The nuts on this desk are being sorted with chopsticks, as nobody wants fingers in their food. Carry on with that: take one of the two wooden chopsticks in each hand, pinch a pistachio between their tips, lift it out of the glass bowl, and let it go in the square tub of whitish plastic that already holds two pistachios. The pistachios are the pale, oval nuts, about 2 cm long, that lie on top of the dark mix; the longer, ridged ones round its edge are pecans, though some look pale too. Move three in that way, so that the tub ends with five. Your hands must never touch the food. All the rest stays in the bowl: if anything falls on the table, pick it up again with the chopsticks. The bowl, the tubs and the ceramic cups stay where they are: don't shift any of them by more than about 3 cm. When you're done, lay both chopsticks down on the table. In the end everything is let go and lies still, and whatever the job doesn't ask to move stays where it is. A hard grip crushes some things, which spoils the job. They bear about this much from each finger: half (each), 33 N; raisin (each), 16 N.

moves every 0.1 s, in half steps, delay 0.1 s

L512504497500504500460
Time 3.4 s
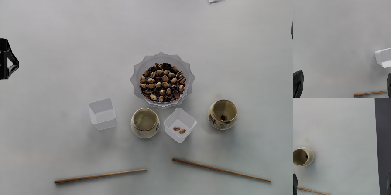C565 R584606316500588547600500500098 L421608318502589546600499499098

L524508493500508500460
L549514487502518500460
L567512480506526500471
L553500481508518500483
L555500481508520500500
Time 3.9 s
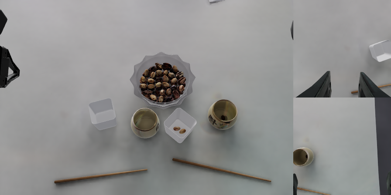C565 R584606316500588547600500500098 L429612316507590542599498489033

L563506481508522500500
L577514476506528500500
L551504483506518500500
L551504483508518500500
L559510483508520500500
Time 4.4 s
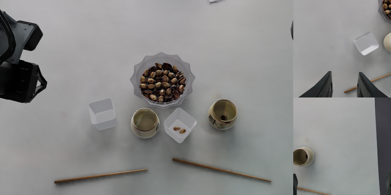C565 R584606316500588547600500500098 L442616312514590541596498472031

L575514476506526500500
L551506483506516500500
L551506483506516498500
L557510481506520498500
L573514476506526498500
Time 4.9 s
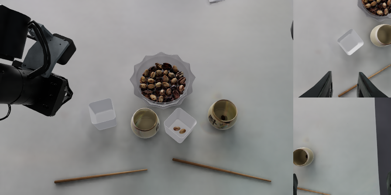C565 R584606316500588547600500500098 L455620308521590539590498456031

L551506483506518498500
L551506483506516498500
L559508483508520498500
L573514478506526498500
L549510485504516498500
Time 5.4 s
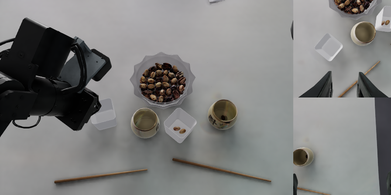C565 R584606316500588547600500500098 L469625304528589535580498440031

L551512485504516500500
L561518485504520500500
L575526482502526500500
L551520487500518502500
L553520487500518502500
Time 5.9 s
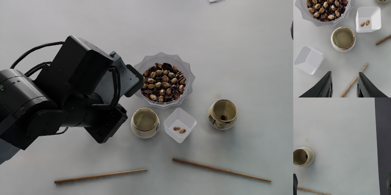C565 R584606316500588547600500500098 L482628300534589531569499428031

L563518483502522500500
L577524480502528500500
L553520485502520500500
L555520485502522500500
L565520481502526500500
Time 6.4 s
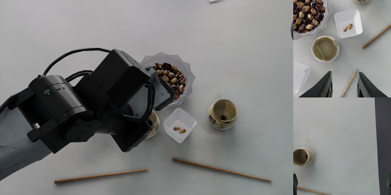C565 R584606316500588547600500500098 L495633297538589526558499419031

L579524476502532500500
L559516483502524500500
L561508483504526496500
L573504482504530494500
L589510477502536494500
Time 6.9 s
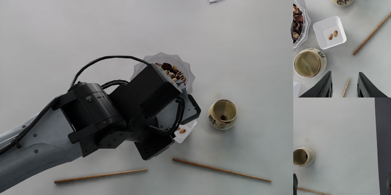C565 R584606316500588547600500500098 L506639293540590520545500411031

L569502482502528494500
L571496482504528492500
L581494480504532492500
L595500477504536492500
L571500482502528494500
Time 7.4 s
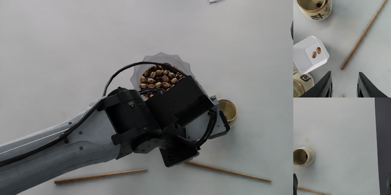C565 R584606316500588547600500500098 L519645289542590513529500404031

L571500480502530492500
L583496480503532490500
L597502475503538490500
L573500478502530492500
L573500478502530492500
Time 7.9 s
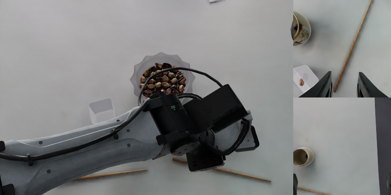C565 R584606316500588547600500500098 L532650285543590505512499401031

L583496476503532490500
L598504473503538490500
L571504476500530492500
L569508476500530494500
L575510478500530492500
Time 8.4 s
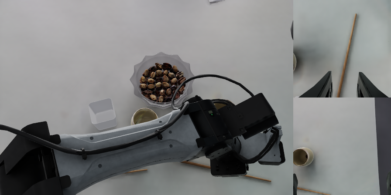C565 R584606316500588547600500500098 L545654282544590497496499400031

L579516474500532492500
L557516475500526494500
L539518482500520494500
L529516488500514492500
L526518491500510492500
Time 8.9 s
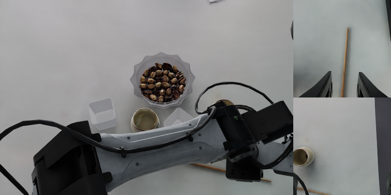C565 R584606316500588547600500500098 L554660280544590492483499401031

L519524489500510496500
L511530487498508498500
L507530484498508500500
L505528484498508500500
L507526486498508500500
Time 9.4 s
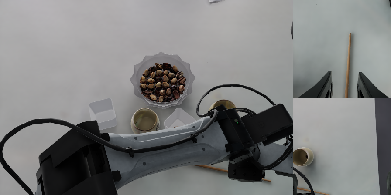C565 R584606316500588547600500500098 L557663280546589492482501402031

L507526486498508500500
L505526486498506500500
L505520486496506500500
L505514488496506500500
L507510488498506500500
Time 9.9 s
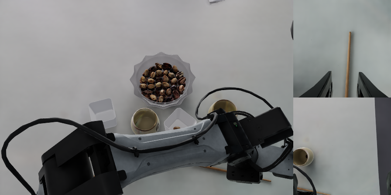C565 R584606316500588547600500500098 L557666280546589492481501402031

L507508488498506498500
L507508488498506498500
L507508488498506498500
L505508490
L502506492
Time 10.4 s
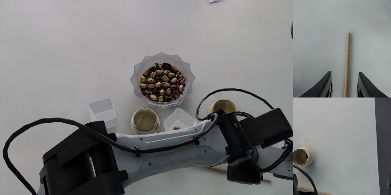C565 R584606316500588547600500500098 L557667279546588491480500402031

L502502496
hold
hold
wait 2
L500514500
L500526500
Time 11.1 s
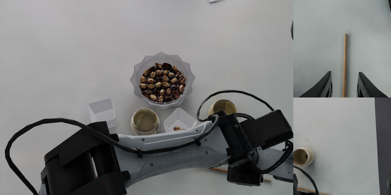C565 R584606316500588547600500500098 L558668278546588490479500402031

L496546498
L494558498
L492552498
L492542498
L496528500
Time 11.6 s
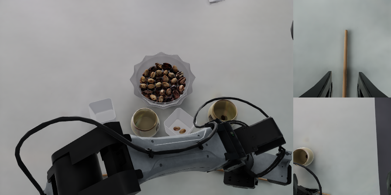C565 R584606316500588547600500500098 L557677278546588490479500402031

L500522500
L498516500
L498510500
L496506500500500502470
L496506500500500502470
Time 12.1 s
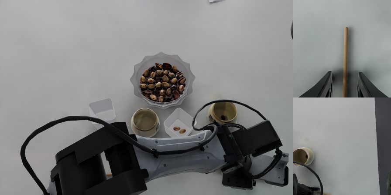C565 R584606316500588547600500500098 L558680278547588490479500402020

L494506500500500504491
L494506500
L496506500
L496506500
L496486500
L496466500
L500436502
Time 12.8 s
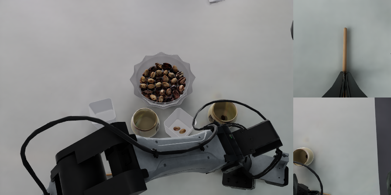C565 R584606316500588547600500500098 L557679278546588489478499402004

L506408504
L514394509505500490497
L519372517503494482497
L521350523501488478497
L517342527499484476497
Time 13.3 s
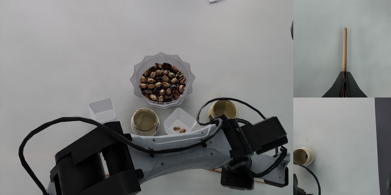C565 R584606316500588547600500500098 L553674276536592486478493403004

L512358535494472472497
L502384544488462471497
L489410555481452477497
L477430555475450481497
L475438551473448483497
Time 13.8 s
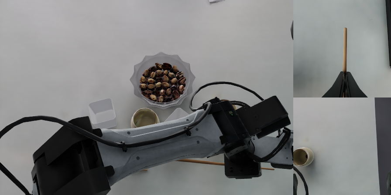C565 R584606316500588547600500500098 L553661281545588487494488401004

L475438549473448481497
L477432549475448479497
L475432549475450481497
L475432549475450481497
L475434549475450481497
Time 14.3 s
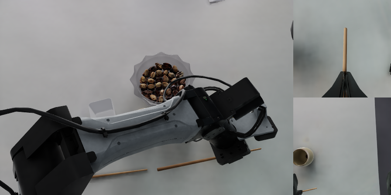C565 R584606316500588547600500500098 L548660289552584487522472407004

L473436549475448481497
L473436549475448481497
R494502498502502502460 L473436549475448481497
R488506497502504506460 L473436549475450481497
R474512491507510512460 L473438549475450481497
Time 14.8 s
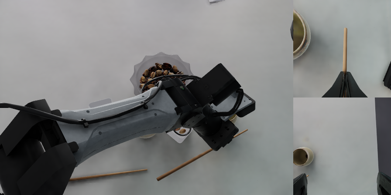C565 R584607316499589546600501499068 L542658296559580491547457423004

R461510488513514519471 L471438551475450481497
R441512477517520527483 L471438551475450483497
R429516476518526535500 L471438551475448483497
R423524474518530541500 L471438551477448481497
R423526474516532543500 L469440548477448481497
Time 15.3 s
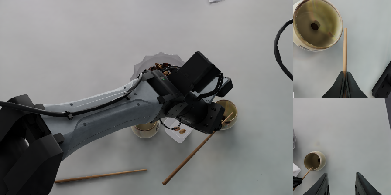C565 R575612313494584554599513490030 L537657304564577496564444448004

R423528472514534545500 L467440550475450483497
R429528474514536545500 L469440550475450483497
R435528475514538543500 L469440550477450483497
R439530475514542543500 L469440550479450481497
R445530475512544541500 L471440547481454483497
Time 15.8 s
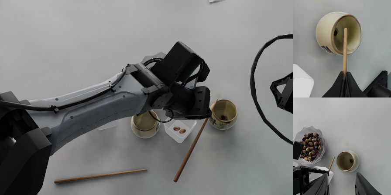C565 R557619308481574565589540481030 L532656312566575502573435479004

R451530477512546541500 L474442543485458483497
R455528484512548541500 L478444533489466485497
R457528486514550541500 L482446529495472486497
R460532492512548533500 L487446525499480488497
R468534498511542527500 L489448521503486488497
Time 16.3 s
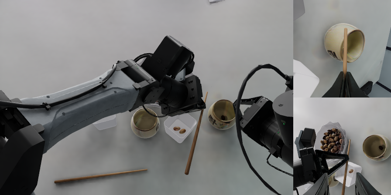C565 R541627302475563573573562471030 L529655316568573506574432501004

R478526505511536521500 L491448520507490490497
R484524507507528512500 L491448518509492490497
R486522507506520504500 L491448518509492490497
R488516507506516502500 L491448518509492490497
R490512505506512500500 L493454516507492490497
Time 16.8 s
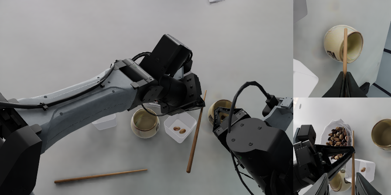C565 R533633301479558578561571464030 L528653317568573508572431504004

R492510506506508500500 L495472510504494494497
R496506506504506500500 L498490506
R496508504504504500500
R492508504
R490508501
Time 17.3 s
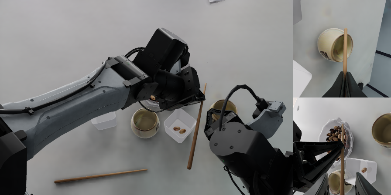C565 R530636302481558579560571463030 L528648318571570511570429504004

R492508502
R498504502
hold
R502496502
R502496502
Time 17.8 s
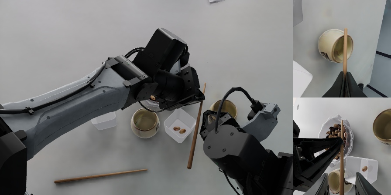C565 R529638302481558579560571462030 L528648319570570511570429504004

R502496502
R502498502
hold
hold
hold
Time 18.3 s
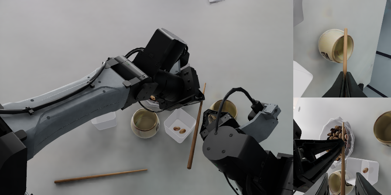C565 R529637302482557580560571463030 L527648319570570511570429505004

hold
hold
R492508500
R482516499498502500500
R476524497
R472526497496504500500
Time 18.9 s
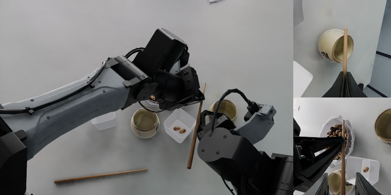C565 R527639302482557580561571463030 L527648319570570511570429505004

R476522499
R480518501498504504500
R490508501
R498504500
R502502500498502500470
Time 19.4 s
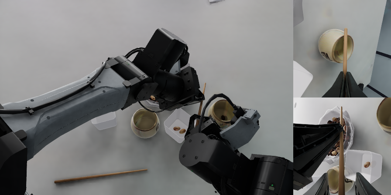C565 R522643302482559579560570461030 L527648319570570511570429505004

R500500500500502500470
R500500500500500500491
hold
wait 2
L502498500500502500527
L502498500500502500527
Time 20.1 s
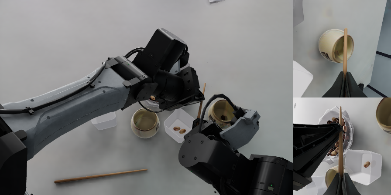C565 R522643302483559579559570461004 L527648319570570511570429505008

L502498500502502500517
hold
hold
hold
hold
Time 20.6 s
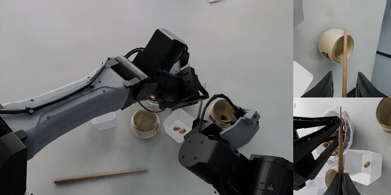C565 R522643302483559579559570461004 L527648319570570511570429504029

hold
L494490504
L486482505
L466470504504504498500
L452454501512508497500
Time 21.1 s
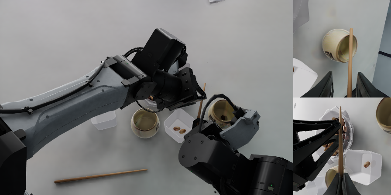C565 R522643302483559579559570461004 L525649319569572511572430505029

L445460483522520497500
L442484461530530500500
L441512445532536504500
L441522445534538506500
L443518447538540504500
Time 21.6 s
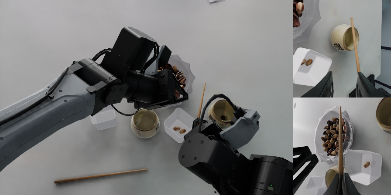C565 R522643302483559579559570461004 L513643315571569514570431485029

L443514449540540504500
L443512447540542504500
L445512447540542504500
L445516445540542504500
L443520443538542504500
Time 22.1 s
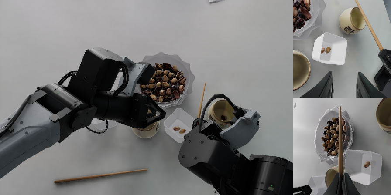C565 R522643302483559579559570461004 L501643306573567516565441452029

L443520443538542506500
L443520443538544506500
L445518443538544504500
L447518445538546504500
L449516443540546502500
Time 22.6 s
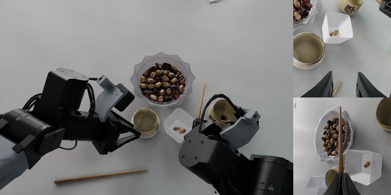C565 R522643302483559579559570461004 L487645296574566516553458426029

L449516443540546502500
L449514443542546502500
L451512445542548500500
L455516446544550500500
L457518448546550498500
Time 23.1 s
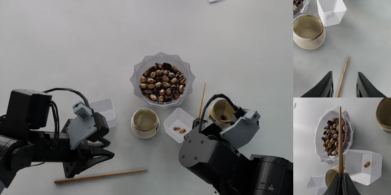C565 R522643302483559579559570461004 L473647285574566514536478409029

L470542458540544496500
L483558473534538494500
L493564478522530495500
L501556484512520495500
L507548488504514492500
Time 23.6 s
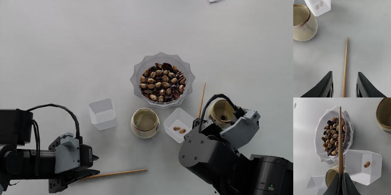C565 R522643302483559579559570461004 L466656279576564513518499402029

L509544488498508492500
L509538488494504492500
L507530488492502492500
L507524486490500493500
L507522488490500493500
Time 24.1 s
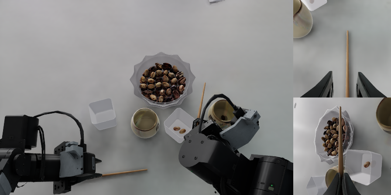C565 R522643302483559579559570461004 L466663279576563512513503401029

L509522488490500493500
L509524488488500493500
L507526486488500493500
L509520484486500493500
L509514482486500493500
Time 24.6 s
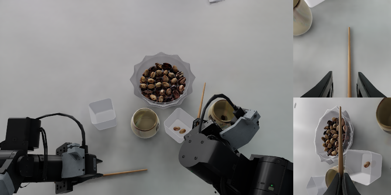C565 R522643302483559579559570461004 L466666280576563513513504401029

L507508484488500493500
L507508484488500493500
L509508484488500493500
L509508484488500493500
L507506488490500493500
L504502494494500494500
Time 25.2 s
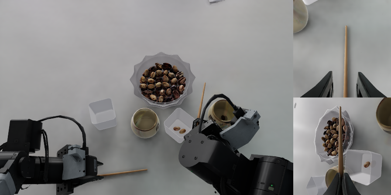C565 R522643302483559579559570461004 L467668279577563511513501401029

L504500496
hold
hold
hold
hold
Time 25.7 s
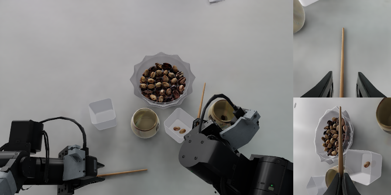C565 R522643302483559579559570461004 L467668278579561510513499401029

L500514502
L498528504
L498544502
L498554500
L498548498
L498538494
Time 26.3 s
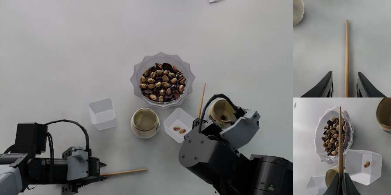C565 R522643302483559579559570461004 L467675279579561511513500401029

L498528496
L498524498
L498516498
L496512496
L494512494496500506471
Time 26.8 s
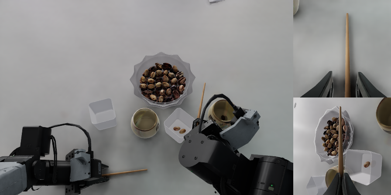C565 R522643302483559579559570461004 L468679279580559510513500401029

L494512494496500506471
L492512494496500508491
L492512496498500508500
L492512498498500508500
L492512498498500508500
L492492498498498508496
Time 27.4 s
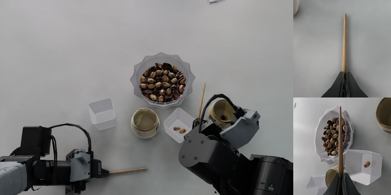C565 R522643302483559579559570461004 L468679279580559510513500401005

L492472498500498508496
L494444506504498506496
L495418524512500505496
L498414532516500501496
L500408530516500499496
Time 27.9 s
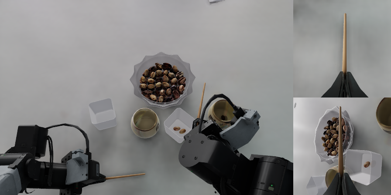C565 R522643302483559579559570461004 L467672276578563506513493401005

L501404522512500499496
L503396522512498497496
L503422524514498497496
L500430528504488498496
L499430526488478497496
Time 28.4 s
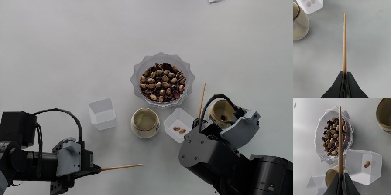C565 R522643302483559579559570461004 L467658278577563508514496401005

L500438534480470497496
L500454536476464499496
L500468532470460498496
L502470534468460498497
R498496504496500500496 L504468538466460498496
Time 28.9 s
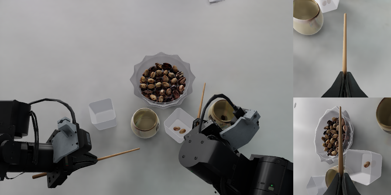C565 R522643302483559579559570461004 L466652282574566512533481407005

R494492506492500502496 L506466540466458498497
R485480511484498503496 L508464540468458498496
R475466521478496507496 L510464541468458498496
R467462526474494509496 L510464543466456498497
R461466524472492508496 L510464545466456498496
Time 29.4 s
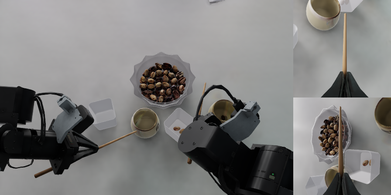C565 R522641303483566574560566454004 L466649289569570514554462425005

R459468524470490508496 L511462549468456498496
R461468526470488508496 L511462551468458498496
R460468528469488510496 L513460553468458498496
R458468528469488510496 L513460553470458498496
R458470528469488510496 L515458553470458498496
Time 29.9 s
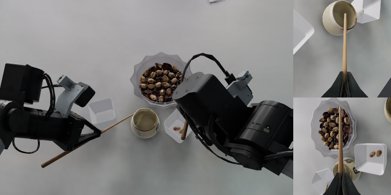C565 R518636309480579558559557443004 L468646297564575514571449452005

R458470530469488510496 L515458555470456498497
R460472532469488510496 L517460557468456498496
R458472534469488512496 L517462555468458500496
R460474534471490512496 L517462559468458500497
R460474536471490512496 L517460561468458500496
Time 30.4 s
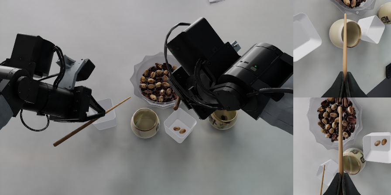C565 R513630315476589539559546434004 L470642308559580512580443483005

R460476538471490510496 L520462567470458498497
R460478540471490512496 L524466571472458499497
R456488542475490511496 L532480570478468499497
R454496540479492511496 L537490562486478499497
R458502534485492509496 L537496550492486498497
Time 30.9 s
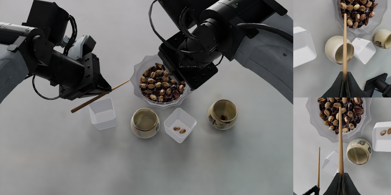C565 R507627323472594521560534428004 L473639321555583509582444514005

R463510526490494507496 L536496544498490498496
R469510522494496506496 L532492540502494498497
R475512519496498504496 L528490534504496498497
R479512517 L526488529506498498497
R479510515 L525488527506498498496
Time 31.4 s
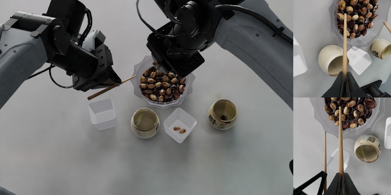C565 R502628327469594516561532428004 L478643327554584508581446521005

R481506513 L519484521506500496497
R481508513 L519484521506500496497
R479508513 L521484523506500496497
R477512515 L523486525506500496497
R477512515 L523486523506500496497
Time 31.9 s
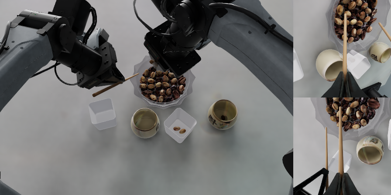C565 R501630329470594516561532428004 L480644329554584508581446521005

R479508513 L519482517506500498497
R481502509 L517480515506500498496
R483500509 L515478515508500498496
R484500507 L513480513506500496497
R484500507 L513480513506500496497
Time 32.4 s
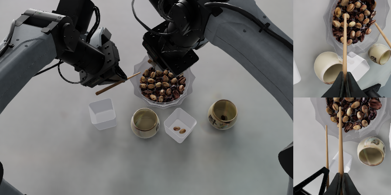C565 R500631330470594515561531427004 L481645330554584508581446521005

R488504503 L513480513506500496497
R490504501 L512484509
R494500500 L508490504
L502496502
L502496502
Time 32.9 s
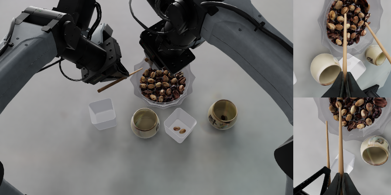C565 R498631331469594515561532427004 L482643332555583510581444520005

hold
hold
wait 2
R498512504 L504508506498504504497
R496522506502502498496 L507514514496506506497
R496540508502502494496 L509526523491510510497
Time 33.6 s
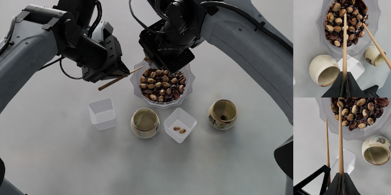C565 R497631331467593516560534428004 L483642333555583510581444520005

R500556504501504490496 L509532523489512513497
R504558504499504488496 L507530522493512514497
R510546505499504488496 L501520514497510510496
R512542505499504488496 L499514510497508510496
R512538505501504488496 L497512510497508510497
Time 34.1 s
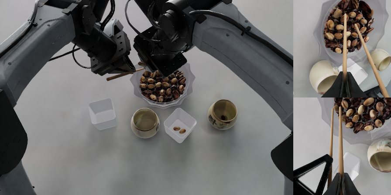C565 R495636333468593518560535428004 L485647338551586502584450519005

R512536503501504488496 L500514508500508508497
R512532501499504490496 L496514502500506508497
R514526499498504492496 L494510496500504506497
R516522499498504494496 L496506496
R516520499498504494496 L496506494
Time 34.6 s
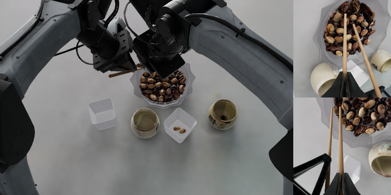C565 R494639334469593519560535428004 L486648340549587500586452518005

R516516499498504494496 L496506494
R514508501 L496506494
R510504503 L494506494
R508500502500502500496 L494506494
R506498502 L496504494498502502497
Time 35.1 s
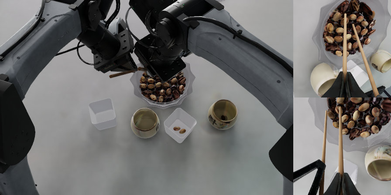C565 R495641333472594518560532427004 L486648339549587500586452517005

R504496500 L498504492
R502492500500502504496 L498504492
R502490502 L500504494
R502490502 L500504494
R502490500 L502504492
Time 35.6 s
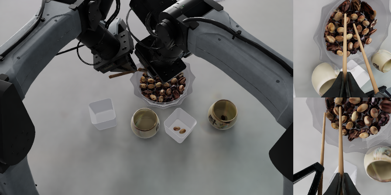C565 R496642333472594518560531426004 L486648339548588500586452517005

R500490498500502506496 L502504492498498500497
R500490498 L500504494
R500490498 L500502494
R500494498
hold
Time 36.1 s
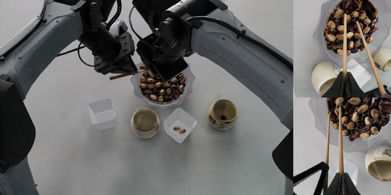C565 R496641333471594519558533426004 L487649338548588498587453517005

R500500500500500502496 L502494498
L502492498500496498497
R502500500500502502496 L502492498
L502492498
L502490498
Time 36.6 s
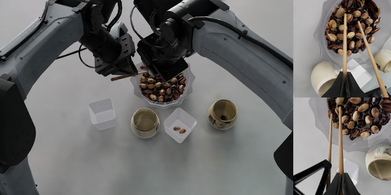C565 R496641333470594518558533425004 L487650338548588498586453519005

R502500502500502502496 L504490498
L504490498
L504494498500500496497
R500498500498500502496 L502498498
L502498496
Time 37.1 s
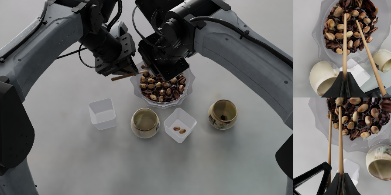C565 R497641333469593519556534425004 L487649338548588499586453519005

L502496496
R500500500500500502496 L504494498
L504496498
L504496498
L504496498
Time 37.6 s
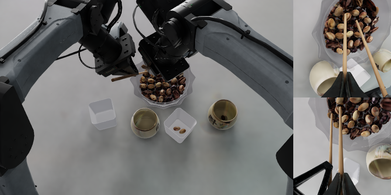C565 R497641333468593518556534424004 L487649337549587499586453519005

L502498498
hold
hold
hold
hold
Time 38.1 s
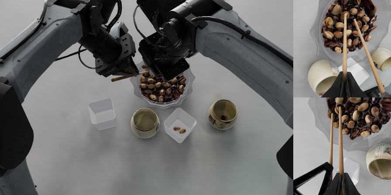C565 R497641333468593518556534424004 L488649337550587499585452519005

hold
R502506498498502502496 L502504500496492500496
R502512498498502504496 L502508500494484498496
R502516498 L502514500494484498496
R500516500 L502514498494488500497
R498516500 L502514498494490500496
R498514500 L504514498496492500497
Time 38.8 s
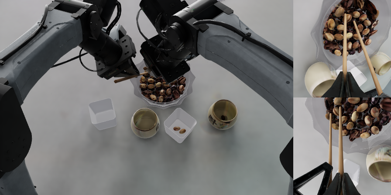C565 R497643334467592518555535424004 L488651337551586501583451526005

R500514500498500502496 L504512498496494500497
R500512500 L504510496
R498508500500500504496 L504508498498498498497
R494504500 L506508496
R494502498500500504496 L506504494498498498497
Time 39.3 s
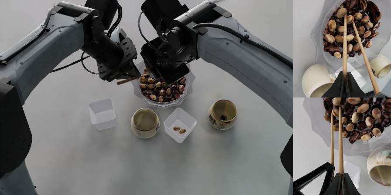C565 R497646334465592518554536424004 L489653337551586501582451529005

R494500498 L508502494496496496497
R494502498500498504496 L508500494496494496496
R494500498 L510498497494492496497
R494500496 L510496497494492496497
R494500496498498504496 L510496497494494496497
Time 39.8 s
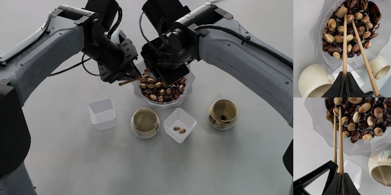C565 R497646334464591519553537424004 L489654337552585502580450533005

R496496496 L508492494
R496490494500498504496 L508490492500498496497
R498488492 L508486492
R498486492502500504496 L509486490
R499484490502500506496 L509484490500500496496
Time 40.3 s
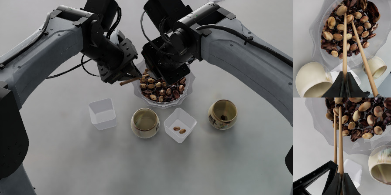C565 R497645334463591519553538424004 L489652337553585503578449536005

R501484490 L509484488498498496497
R501478488500502506496 L511478487498496496496
R503474486500502508496 L511474485498496494497
R505470484502504508496 L513470481498496494496
R505470482502504508496 L513470481498494494496
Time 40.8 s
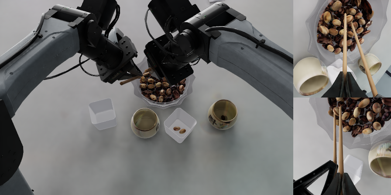C565 R498641332460589521550541424004 L490648335554584506577448537005

R505470482500506508496 L513470479498494494496
R505472482500506508496 L513474477496494494497
R509476478500506508496 L517478473494494494496
R511478475498506508496 L522480471494496494497
R513484473498506506496 L522484469492496494497
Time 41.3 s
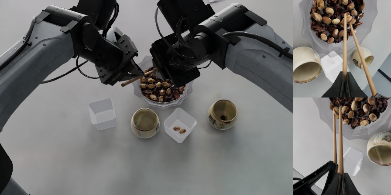C565 R500634328456587524545544422004 L492642331557582509573445540005

R513486473496506506496 L524488469490496495496
R516492471496506506496 L526494467490496495496
R516496469494506506496 L526498465488498495496
R516498467494506506496 L526500461488498497497
R516498469494506506496 L526500463486498497496
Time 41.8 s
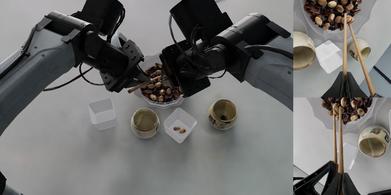C565 R504632321455586524540544420004 L496639325558581507571445544005

R518498465492506506496 L526500461486498497496
R518498463492508508496 L526498459486496497496
R518498459492508508496 L529500453484496497496
R520498457491508510496 L529500453484496497497
R520500457491510510496 L529500453484496497496
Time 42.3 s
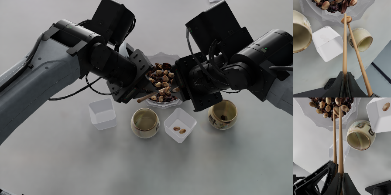C565 R509631313452585523535542416004 L500638317559581502570447548005

R518500457489510509496 L527500451484496497496
R518500455489510511496 L525500449484496497497
R516500455489510511496 L523500449482498499496
R516504457489508511496 L523504451482498499497
R514508461489506509496 L521508453482498501497
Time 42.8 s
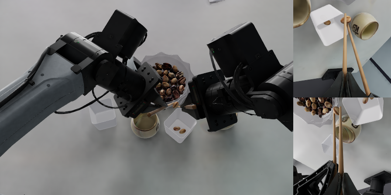C565 R514630303448583522527540412004 L505637308560580498569450553005

R508518470488502505496 L514520459484500503496
R503526482488500501496 L512528469488502503496
R500532494490500499496 L507536478490502501497
R500534498494500498496 L505538484492502500497
R498534502 L505536490
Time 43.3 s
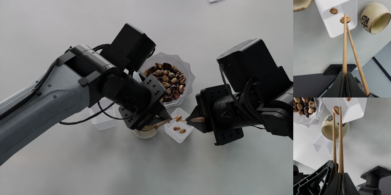C565 R517634298446582518524536410004 L507641302559580493569454556005

R498532504 L505534490494500500496
R498528504 L504528492
R498524504 L504524492494498500496
R502518502498502498496 L502518494496498500497
R508514500 L500514498498498502497
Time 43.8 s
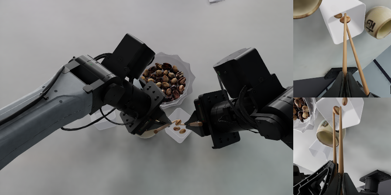C565 R517639298446582517524535409004 L507647302560580493568454557005

R510512499498504498496 L500508498
R512512497 L500508502
R512510495500504496496 L496506502500498504497
R512508495 L494504502
R512500497502504498496 L492496502502496500496
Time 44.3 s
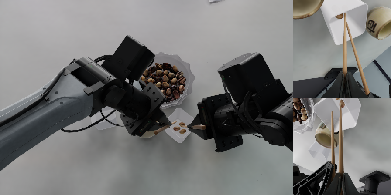C565 R518640297446582519523536409004 L507647301560580493568454557005

R512496497504504500496 L492492500
R514488493508504502496 L490482497506498498497
R515482489510502505496 L490478497508498496497
R510490495506502500496 L492486500
R506502500 L494498502
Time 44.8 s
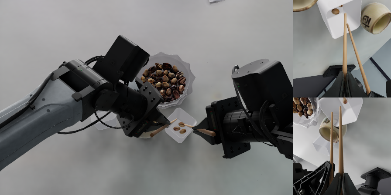C565 R520635294442578524520543412004 L506642300563578497566449556005

R504514504496502494496 L496510506
R504514504496502494496 L496512506
R504514504496502494496 L498512506
R504514504496502494496 L498512506
R504512504 L498512506
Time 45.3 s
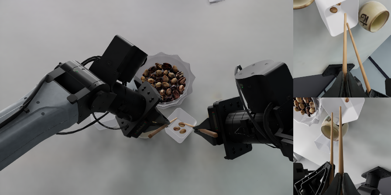C565 R520635294442577525520543412004 L506641300563577497565448555005

R504506502 L498510506
R504502502 L498510504
L498510504
L500510502
L500508502
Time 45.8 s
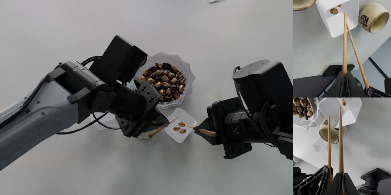C565 R521636294443579524520541411004 L505642300563578498566449555005

L500506500
hold
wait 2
R498484500 L500486500
R496470500502498498497 L500472500500504502497
R483446513504494492496 L493452512502508502497
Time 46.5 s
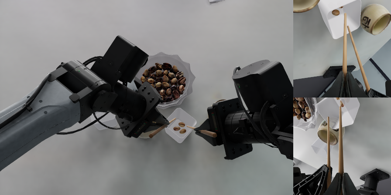C565 R521637294444580523521540411004 L505643300561579497567451556005

R471430526509488488497 L492430532510514501497
R460452540509484484497 L485444549516522499497
R455478546509480480496 L479470561518526499497
R453502546507478476497 L475492559516530499497
R451508545507478476497 L475498557516532499497
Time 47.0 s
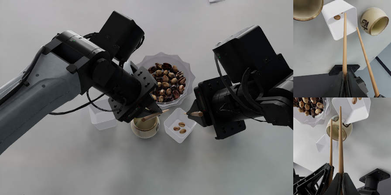C565 R516629301452586519530537412004 L501638306556583493574455551005

R453504548507478476497 L477492557518534497497
R453502548507478476497 L477490559518534495497
R451504549507476476497 L475492559518534495497
R451508547507476476497 L473496559518534495497
R454520544505478478497 L477506555518532495497
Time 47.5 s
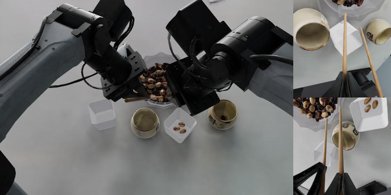C565 R507632311466593513547529417004 L494641317552585488582455535005

R460528538505480482497 L481514547516528495497
R468528528505482484497 L484516539514524497496
R475522521505486488497 L486510531512520497497
R477516515504488492497 L491506526510514497497
R479516509504490494497 L493504522510512497497
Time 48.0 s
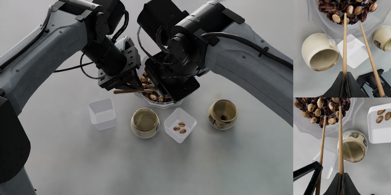C565 R502638318476596510558523422004 L491647324550585485586454521005

R482516505502492494497 L493504520508508496497
R484508503502494498497 L495500516506506496497
R486500501 L497496512504502496497
R488496499 L499494510
R488496499 L500492508
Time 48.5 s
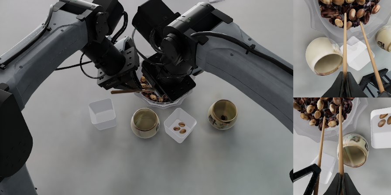C565 R501641319478597509560521423004 L490649325549586484587453517005

R488496501 L500492508
R488496501 L502492506
R490496501502498504497 L502492506
R492498500 L502492506
R496500500 L502492504
L502494504
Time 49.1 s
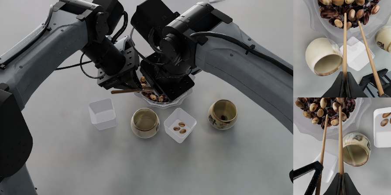C565 R500641319477597510561522424004 L490649325549586485587453517005

R498500498500502502496 L504494504
R500500498 L504494502
L504494500
R504500496498502502497 L504494500
R504502498 L504494498500498496497
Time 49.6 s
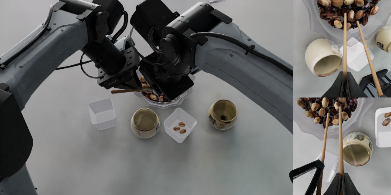C565 R499641320477597511561523424004 L490649326550586485586453517005

R504502498498504504496 L506494498
R506500498 L504494496
R506496498 L502496494
R504490498 L502496494
R504490500 L502496494
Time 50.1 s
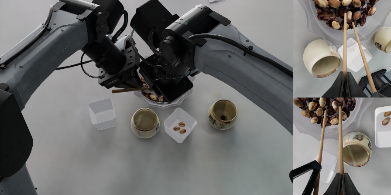C565 R499642319476597510560522423004 L491649326551585485586452517005

R504490500502502504496 L504494494
R504494502 L504494496
R504498504 L504494496
R502500502500502502496 L502492496
R502502502 L502492496502500498497
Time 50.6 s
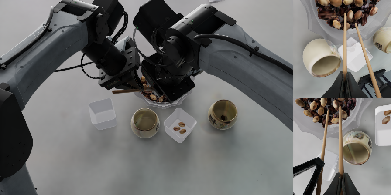C565 R500641319475596511559524423004 L491649326551585485586452519005

L502490496
R502498500500502502496 L504490496
L504490498
L502494498
L502498496
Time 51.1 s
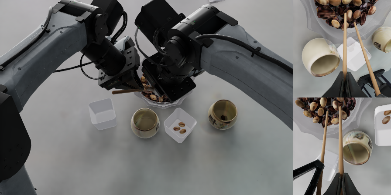C565 R500641319474596511558524422004 L491648325552584486585451519005

L504498496500500498496
R500502502500502502496 L504498498
L504498498
R502500500
hold
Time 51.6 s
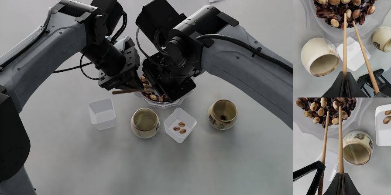C565 R500641319473596511557525422004 L491648325552584486585450519005

hold
hold
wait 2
R500504502 L500506498
R500510502 L502510496
R502514504500502502496 L502514498500498498497
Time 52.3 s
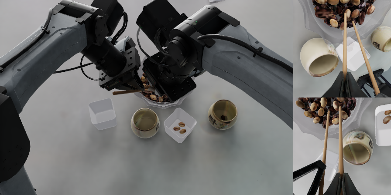C565 R500641319473596511557525422004 L491649325553584486585450519005

R502516504 L504516500
R504514504 L502516500
R502512504 L502516500500498498497
R502510504500502500496 L504514500
R502508504 L502512498500500498497
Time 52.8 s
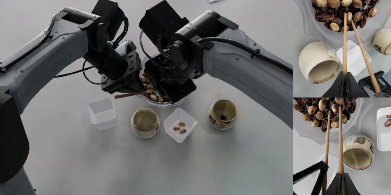C565 R501644320472595511556525421004 L492652325554583488584449519005

R500506504500502502496 L504506498
R498506504 L506506496
R496502502502500504496 L508502496500498498497
R496500502 L508502496498496496497
R496500502 L508500496494496498497
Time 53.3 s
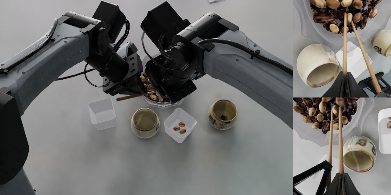C565 R501645321471595512554527420004 L493653325555583489583447519005

R496500500500498504496 L508500494494494498497
R496500500 L508500496494494498497
R496498500 L508498494494494498496
R496494498502500504496 L506496492494496498497
R496490496 L505492490
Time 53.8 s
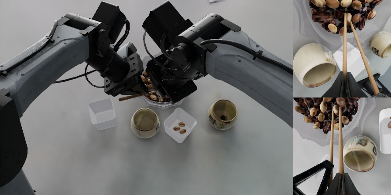C565 R501645321470595512554527420004 L494653325556582490582447523005

R498488494 L507490490496498496497
R498486494502500506496 L507488490496496496497
R500484492502500506497 L509484486496496496497
R502480492502502506497 L509482486496494496497
R505474490502504508496 L511476485496494496497
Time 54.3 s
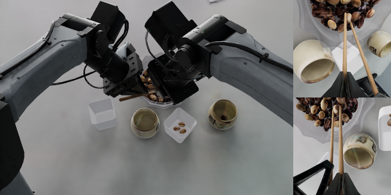C565 R501643320468594513553529420004 L494651324557582491581447527005

R505470488504506508496 L511472485496494494497
R507468488504506508496 L511470483498494494497
R505468486503506510497 L511470481498494494497
R507468486501508510496 L511470481496494494497
R507468486501508510496 L511472481496494494497
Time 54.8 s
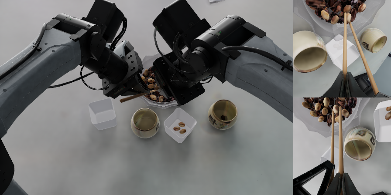C565 R503637318464592517549534419004 L495645322559581495578445530005

R509472484501508510496 L513474479494494494497
R511474481500508508496 L517476475492494496497
R515482475500508508496 L522482471490494495496
R516488471498506508497 L526488467488496495496
R520492467496506506496 L528494463486496497496
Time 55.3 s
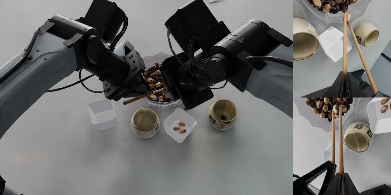C565 R506632314460589520542537418004 L497640318561579496576444534005

R520494467496506506496 L528496463484496497497
R520496463494506508497 L528498459482496499496
R522496459493506510496 L530498456482496499497
R520496457491506510496 L527498453482496499496
R518496455491506512497 L523498451482496499497
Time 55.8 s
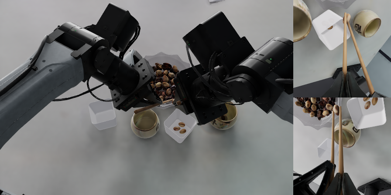C565 R511631306457588519538537415004 L502639310561579492575447539005

R514500459489506511496 L519502453484498499497
R512504461489504509497 L516506455484500501497
R505516476490502505496 L512518467486500501496
R501526486492500502497 L507528476488500501497
R496532496 L503534486492500500496
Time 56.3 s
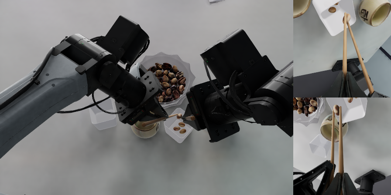C565 R515632298453587516533534412004 L505640303560579487575450544005

R498530500 L503532490494500500497
R498528502 L504530492494500500497
R498528502 L504530492494498500496
R500524502 L506526492494498498497
R498520502498502500496 L506522492494498498496
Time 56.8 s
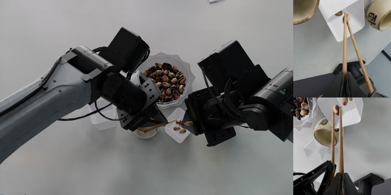C565 R514638298453587514533533412004 L505646302560579487574451546005

R502514500 L502514496496498500496
R506510498 L500508500496496502497
R510508495498504498496 L500506502
R512508493 L500506504
R512506493500504498497 L498504504500498500497
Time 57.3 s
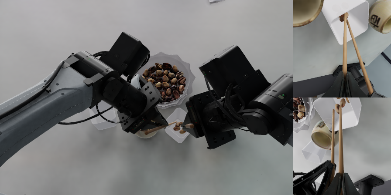C565 R515640297452587515532533411004 L505648302561578487573451548005

R514506493 L494502506
R514498493502502500496 L492494502502498500496
R512492495504502500496 L492488502504498498497
R515484491508502504496 L490480497506498496497
R515480487510502505496 L490476497508498496497
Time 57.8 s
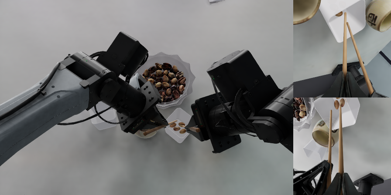C565 R517638295450585517531536412004 L505646301562577488572449547005

R513488491506502502497 L492484500
R506498498 L494496504
R504510500 L494508506
R504512500496502496497 L496510506
R504512502496502496496 L496510506
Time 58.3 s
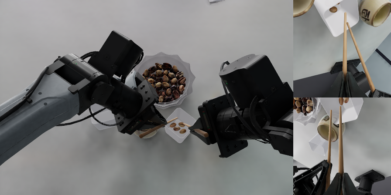C565 R518635294447582521529541414004 L504642300564576491571445545005

R504512502496502496496 L496510506
R504512502 L496510504
R502512500 L498510504
R502510500 L498510502
R502506500 L498508502
L500508502
L500506502
L500504500
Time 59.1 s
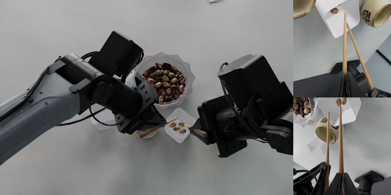C565 R518636294448583520529540413004 L504643301564577491571446545005

hold
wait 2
R500488500500498498496 L500486500
R500474500 L500472500
R489448515504494494497 L499450514504504502497
R478420535510488497496 L500428532510508501497
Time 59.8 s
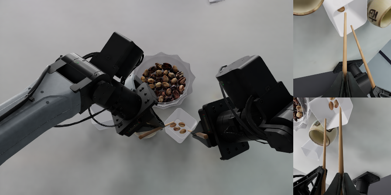C565 R519636292451586516531534411004 L503643299561578488573450547005

R467442560513480491496 L497450560518514503497
R462472574511474485497 L488480581522518505497
R464494574509474482497 L484502583522518507496
R466498578511470481497 L480510583522522509497
R464496580513468481497 L480506583524524509497
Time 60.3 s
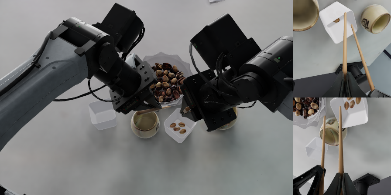C565 R513632303460591510543529415004 L501639309555582487579454541005

R466496580513470483496 L480504581526524507497
R472508569513474485496 L482514571524520505497
R479512555513478489497 L485518557520518505497
R484512545511482491496 L488520545516514505497
R486506535508486494496 L490514538514512503497
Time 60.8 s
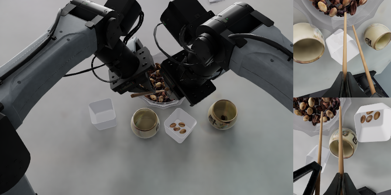C565 R508637315470595505559523423004 L498644321549586488585456528005

R488504529508488496496 L492512532512510501497
R491504524508490498496 L495508528512508499497
R491502522508492498497 L497506526510506499497
R493496522508494500496 L497502522508504498497
R493490520508496502496 L499500518506502498496
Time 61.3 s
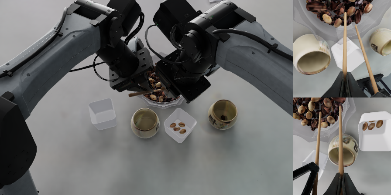C565 R507641317474596504564520426004 L497648324547588488587457523005

R491486520510496505496 L499496516506500498497
R491484520510498507496 L501494516506500496497
R493484518510498507496 L501494514506500496497
R495486516508498504496 L501494514506500496497
R495486510506500504496 L501494510
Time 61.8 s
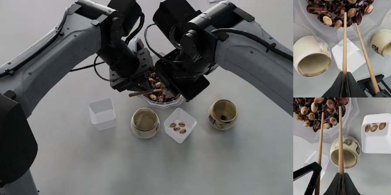C565 R507641318473596505564522426004 L497648324546588488587457522005

R496486508506500504496 L501494510
R498490506 L500494506
R500490504 L500494506
R500492502502502504496 L500494504
R500492502 L502496502
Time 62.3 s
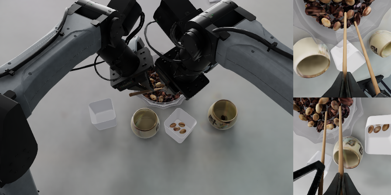C565 R506641320472596507564524427004 L497648325547588489587456522005

R502494498 L500496500
R502494496 L500496498
R500494496 L500496496500498498496
R500496496498502504496 L500496496
L500496494
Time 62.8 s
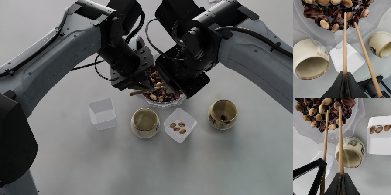C565 R506640320471595508563525427004 L497648325547587490587455521005

R502502496 L500494494
R500504496 L502492496
R500506496498502502496 L504490496
R502506496 L504488496
R504506496 L504490494500500498497
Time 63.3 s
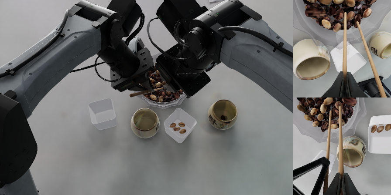C565 R506639320470595508562526426004 L497649325547587490587456523005

R502502498498502502496 L504494494
L506498494
R502500500 L506500494
L506500494
R502500500500502502496 L506500492498500498497
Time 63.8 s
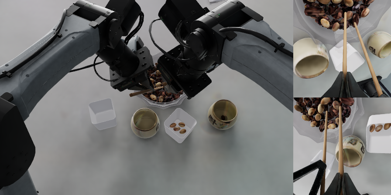C565 R507640320469595507561526425004 L497648325548587490586455523005

L506500492
L504500494
L504498496
L504500496
L504500498
L502500496
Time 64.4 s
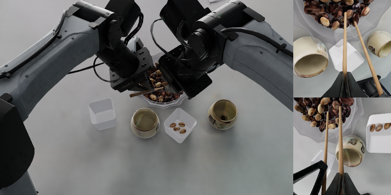C565 R507640320468595508561526425004 L497648324549587490586455524005

R500500500500502502496
hold
hold
hold
hold
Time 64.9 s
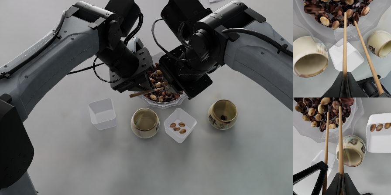C565 R507640320468594508560527424004 L497648324549587490586455524005

R500506502 L504506498498500498497
R500512502 L504512498496498498497
R502516502 L504516498496496498497
R504516504500502502496 L504518500
R504516504 L504518500498494498497
R504514504 L504516500
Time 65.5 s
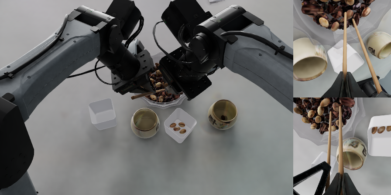C565 R507642321467594508559528424004 L498650324550586491585453526005

R502512502 L504514498
R500510502502502502496 L504510500500498498497
R500508502 L506508500
R500506500 L504508496500500498497
R498500502502500502496 L508504494498498496497
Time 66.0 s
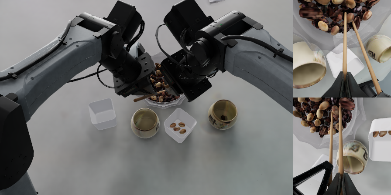C565 R507645321466594509558529424004 L499653325552585492584452527005

R496500500502498504496 L508500494496496496497
R496500500 L510500495494494496497
R496500500 L510498495492494496497
R496498500500498504496 L510498495494494496497
R496498500 L510496495494494496497
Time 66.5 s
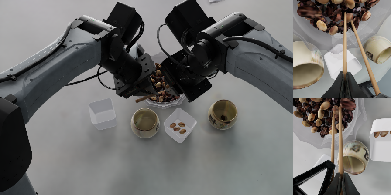C565 R507645322465593510557530424004 L500653325553584493582451530005

R496494496500500504496 L508494492494496496497
R496490494502500506496 L509490490496498496497
R498486494502500506496 L509486488496498496497
R498484494502502506496 L509484488496498496497
R498482492500504506496 L509482486496496496497
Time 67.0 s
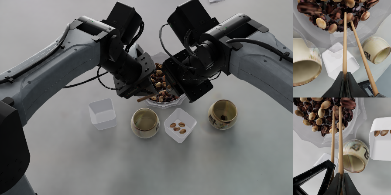C565 R508644321463592511556532424004 L500652324554584494580451534005

R499480490500504508496 L509480484496496494496
R501474486499506510496 L509474480496494494497
R503468486501508510496 L511470481496494494497
R503466486501510510496 L511466481496494492496
R503466486501510510496 L511466481496492492497
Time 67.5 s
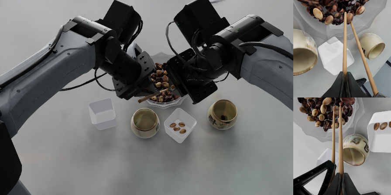C565 R509639319460591514552535422004 L500647322556583497578449538005

R503468484499510512496 L509468478496492492497
R503468484499510512496 L511470477494492492496
R505472478497510512496 L513474473492492494497
R505476474497510512496 L516478471490494493497
R508484468495508510496 L520486465488494495497
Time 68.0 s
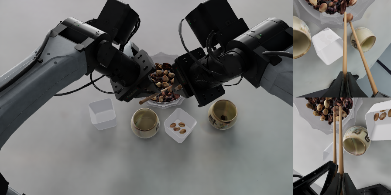C565 R510633316455587518545539420004 L501640319559581500573447543005

R510490464491506510496 L520492461486494495496
R510494458491506512496 L520496455482494497497
R512496455489506511496 L523496451482494497497
R513496451489506511496 L523496449482494497496
R511496450489506513496 L521496447480494497497
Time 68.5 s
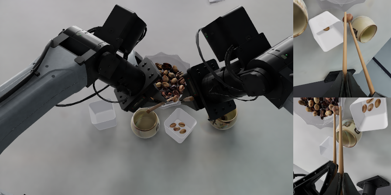C565 R514631308451585518538539416004 L505638311560580497571449549005

R511500452489506511496 L519500449480494499497
R508502456489504511496 L517502451482496499497
R504514470490502507496 L512514463484498499497
R499522482490500503496 L507524472488500501496
R496530494492500502497 L507532484490500499497
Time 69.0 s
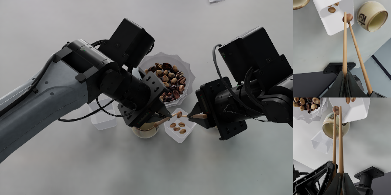C565 R517632299446583515534537413004 L507639302559580492569454555005

R496532498494500500497 L505534488494502500497
R496532500 L505534490494500498497
R496532500 L505532490
R496526500 L506528492
R498522500496500502496 L506522492494500498496
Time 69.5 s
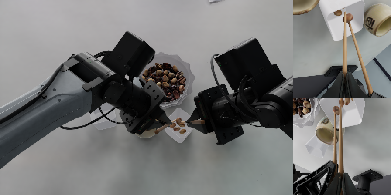C565 R517638298447583513533535413004 L507645301560580492569454557005

R502516498496502500496 L506516496496498500496
R506514496 L504510498
R508510494496504498496 L502506500
R512510495 L500508502500500502496
R512508495498504498497 L496506504500498502496
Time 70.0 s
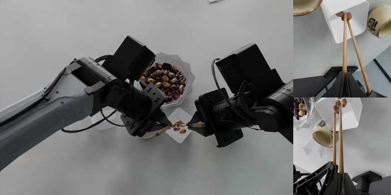C565 R518640298446583513533535412004 L507647301560579492568454558005

R514506493 L492504504
R512498493502504500496 L492496502502498500497
R510492493504504502496 L492490502504498498497
R513484489508502504496 L490482499506498496497
R513478487510502505496 L490476499508498494497
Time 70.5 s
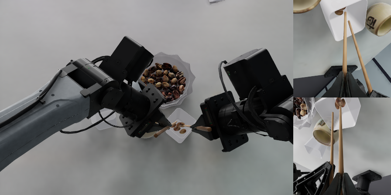C565 R520638296444582516531538413004 L507645300561579493567453557005

R510488493506502502496 L492484502506498496497
R506498498 L494494504
R504512500496502496496 L496506506
R504514500494502496497 L496510506
R504514500494502496496 L496510506
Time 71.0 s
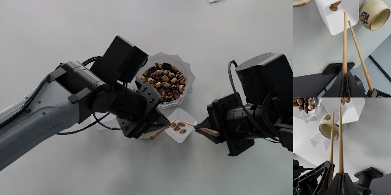C565 R521635294442579520529544415004 L506642299564577496566448555005

R502512500496502496496 L496510506
R502512500496502496496 L498508506
R502510502 L498508504
R502508502 L500506504
R502506500 L500506504
L500506504
L500506502
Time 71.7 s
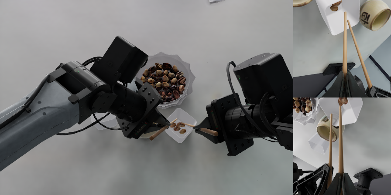C565 R521636295442579519529542414004 L506642299564577496566449555005

L500506504
L500504502
hold
hold
hold
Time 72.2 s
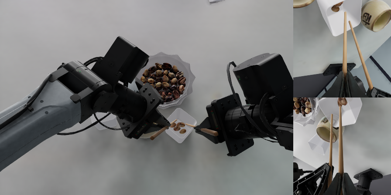C565 R521636295443580519529542414004 L506643299563577495566449555005

R502480500 L496482502
R504462500 L494462502
R508432508506498500496 L480440507506500504497
R511406521514496499496 L471422518516502505497
R522432531523490487496 L448444529531504512497
R532466542531484478497 L432470534543508518497
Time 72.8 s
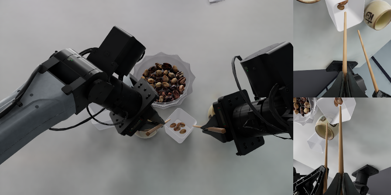C565 R524629293446583517531538413004 L502637299559581494569454556005

R544496546536480468496 L416488536549510525497
R550504547538480464496 L410496533551512529497
R536496538531484474497 L431502520537510524497
R538500536530484472496 L429510518535510526497
R544506538532482470497 L421514522537510528497
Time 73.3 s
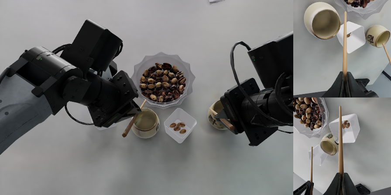C565 R531630299459588526546544423004 L489637305547587512577452542005

R536504532525486475496 L435508519531508522497
R540510532526484471496 L433504522535508524497
R546512535530482470496 L425508526537510526497
R538508530525486473496 L433506518531508524496
R544508530528484471496 L431506522533508526497
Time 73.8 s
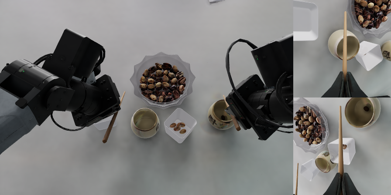C565 R539633304472589535559545433004 L476641309535590526585457531005

R548510537530484470496 L426510526537510528497
R545508528525486473496 L433508518531508524497
R547510529526484469496 L429510518531508526497
R550510533528484467496 L425512524535510528497
R545508528524486471496 L433510518529508526497
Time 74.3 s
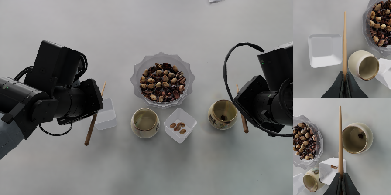C565 R546638309483587546571543444004 L464644315525587542591464520005

R549510529524484469496 L429512516528510530497
R552510533528484467496 L425512522532510530497
R547508527524486469496 L431510518527508527497
R551510527522484467496 L431512516526510529497
R554510533524484465496 L427514522530510530496
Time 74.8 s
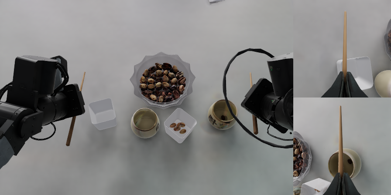C565 R555642315493582557582537456004 L451648320515581557596474511005

R549510529522486469496 L433514516527510527497
R549510527520484467496 L433516514524510529497
R552510531522482467496 L431518520526512529497
R549510527520484469496 L439516515523512527497
R547512523518484469496 L454536508517514523497
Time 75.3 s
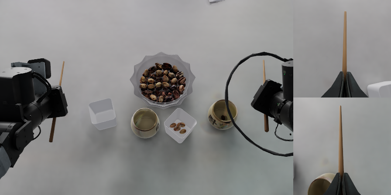C565 R565647321503574568590528466004 L436652326503569572599488507005

R547510527520484469496 L465554510515514519497
R549510527520484467496 L468570506511512517497
R549516529518482467496 L484588497501512512497
R550522531518480465496 L496590494498510508497
R541524526514480469496 L505580490496508504497
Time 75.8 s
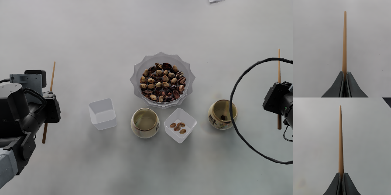C565 R576650327512561578595515473004 L428663330499559580600499502005

R529548520507480472496 L503570488494506502497
R521562519507480478496 L503558490
R519576515503482480496 L502550494
R510586507499486488496 L502542492
R500586502498488492496 L502532492
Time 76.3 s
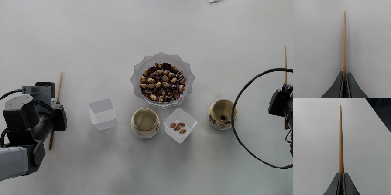C565 R584660332516551585598503480004 L428676329500561580600500500005

R494574498496490496496 L502520492
R494570496494492498496 L502512494
R496562502498494500496 L502510492
R496552500 L502510492
R496542496496496500496 L503510490
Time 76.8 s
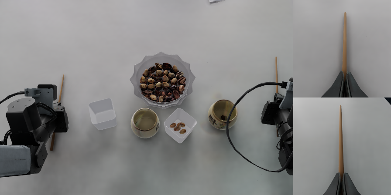C565 R584675332515551585599500483004 L428679329500560580600500500005

R496518502 L503510490
R498506504 L503508490
R498502504500496500526 L502508492498502500526
R496502504500496500526 L502508492498502500526
R496502504500496500517 L500508494496500500517
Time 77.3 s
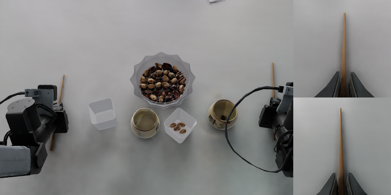C565 R584679332515552584599500483021 L429679329501560580600500499021

R496502502 L498508494
R496502502 L498508496
R496502502 L496506496
R498484502 L498490496
R498466502 L498470498
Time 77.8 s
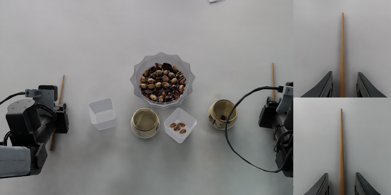C565 R584679332514552584599500484029 L429679329502560580600500498029

R498430504 L498434500
R499400510508498498500 L497402510508498500500
R503374524518500497500 L497380522516498501500
R504366532522500497500 L494360542526498501500
R505394526518502499500 L494376544528498501500
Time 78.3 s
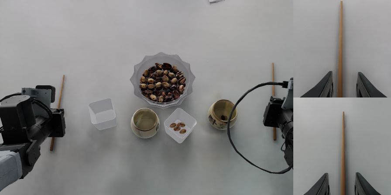C565 R583670329512558581599500486029 L429673323502569572600498498029

R505416520516502499500 L494398538524498501500
R505440516514502499500 L496426530520498501500
R505454516512502499500 L497436528520498501500
R505460516512502499500 L497442528520498501500
R505462514512502499500 L497442528520500501500
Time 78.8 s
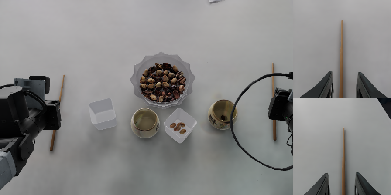C565 R583662330512556582599500486029 L429665325502567574600499498029

R505462514512502499500 L497444528518498501500
R505462514510502499500 L497444528518498501500
R503466512510502499500 L497454522516498501500
R504480508506502500500 L499472512510500501500
R502494502 L500488506
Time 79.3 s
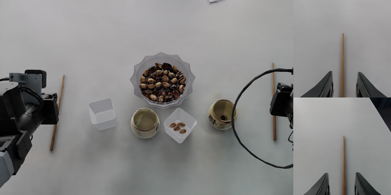C565 R583658332512552584599500486029 L429660328502562578600499499029

R502496502 L500492504
L500496502
L500496502
hold
hold
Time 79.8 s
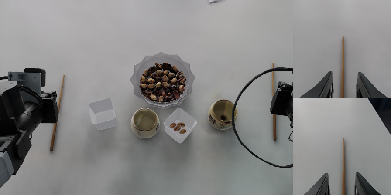C565 R583657332512552585599500486029 L429659328501561579600499499029

hold
hold
hold
hold
hold
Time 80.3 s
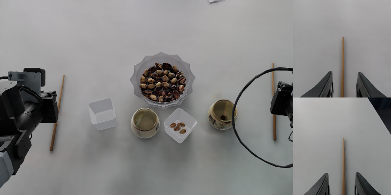C565 R583657332512552585599500485029 L429658328501561579600499499029

hold
hold
hold
hold
hold
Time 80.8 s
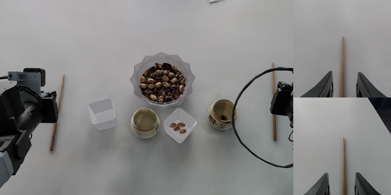C565 R583657332512552585599500485029 L429658328501561579600499499029

done
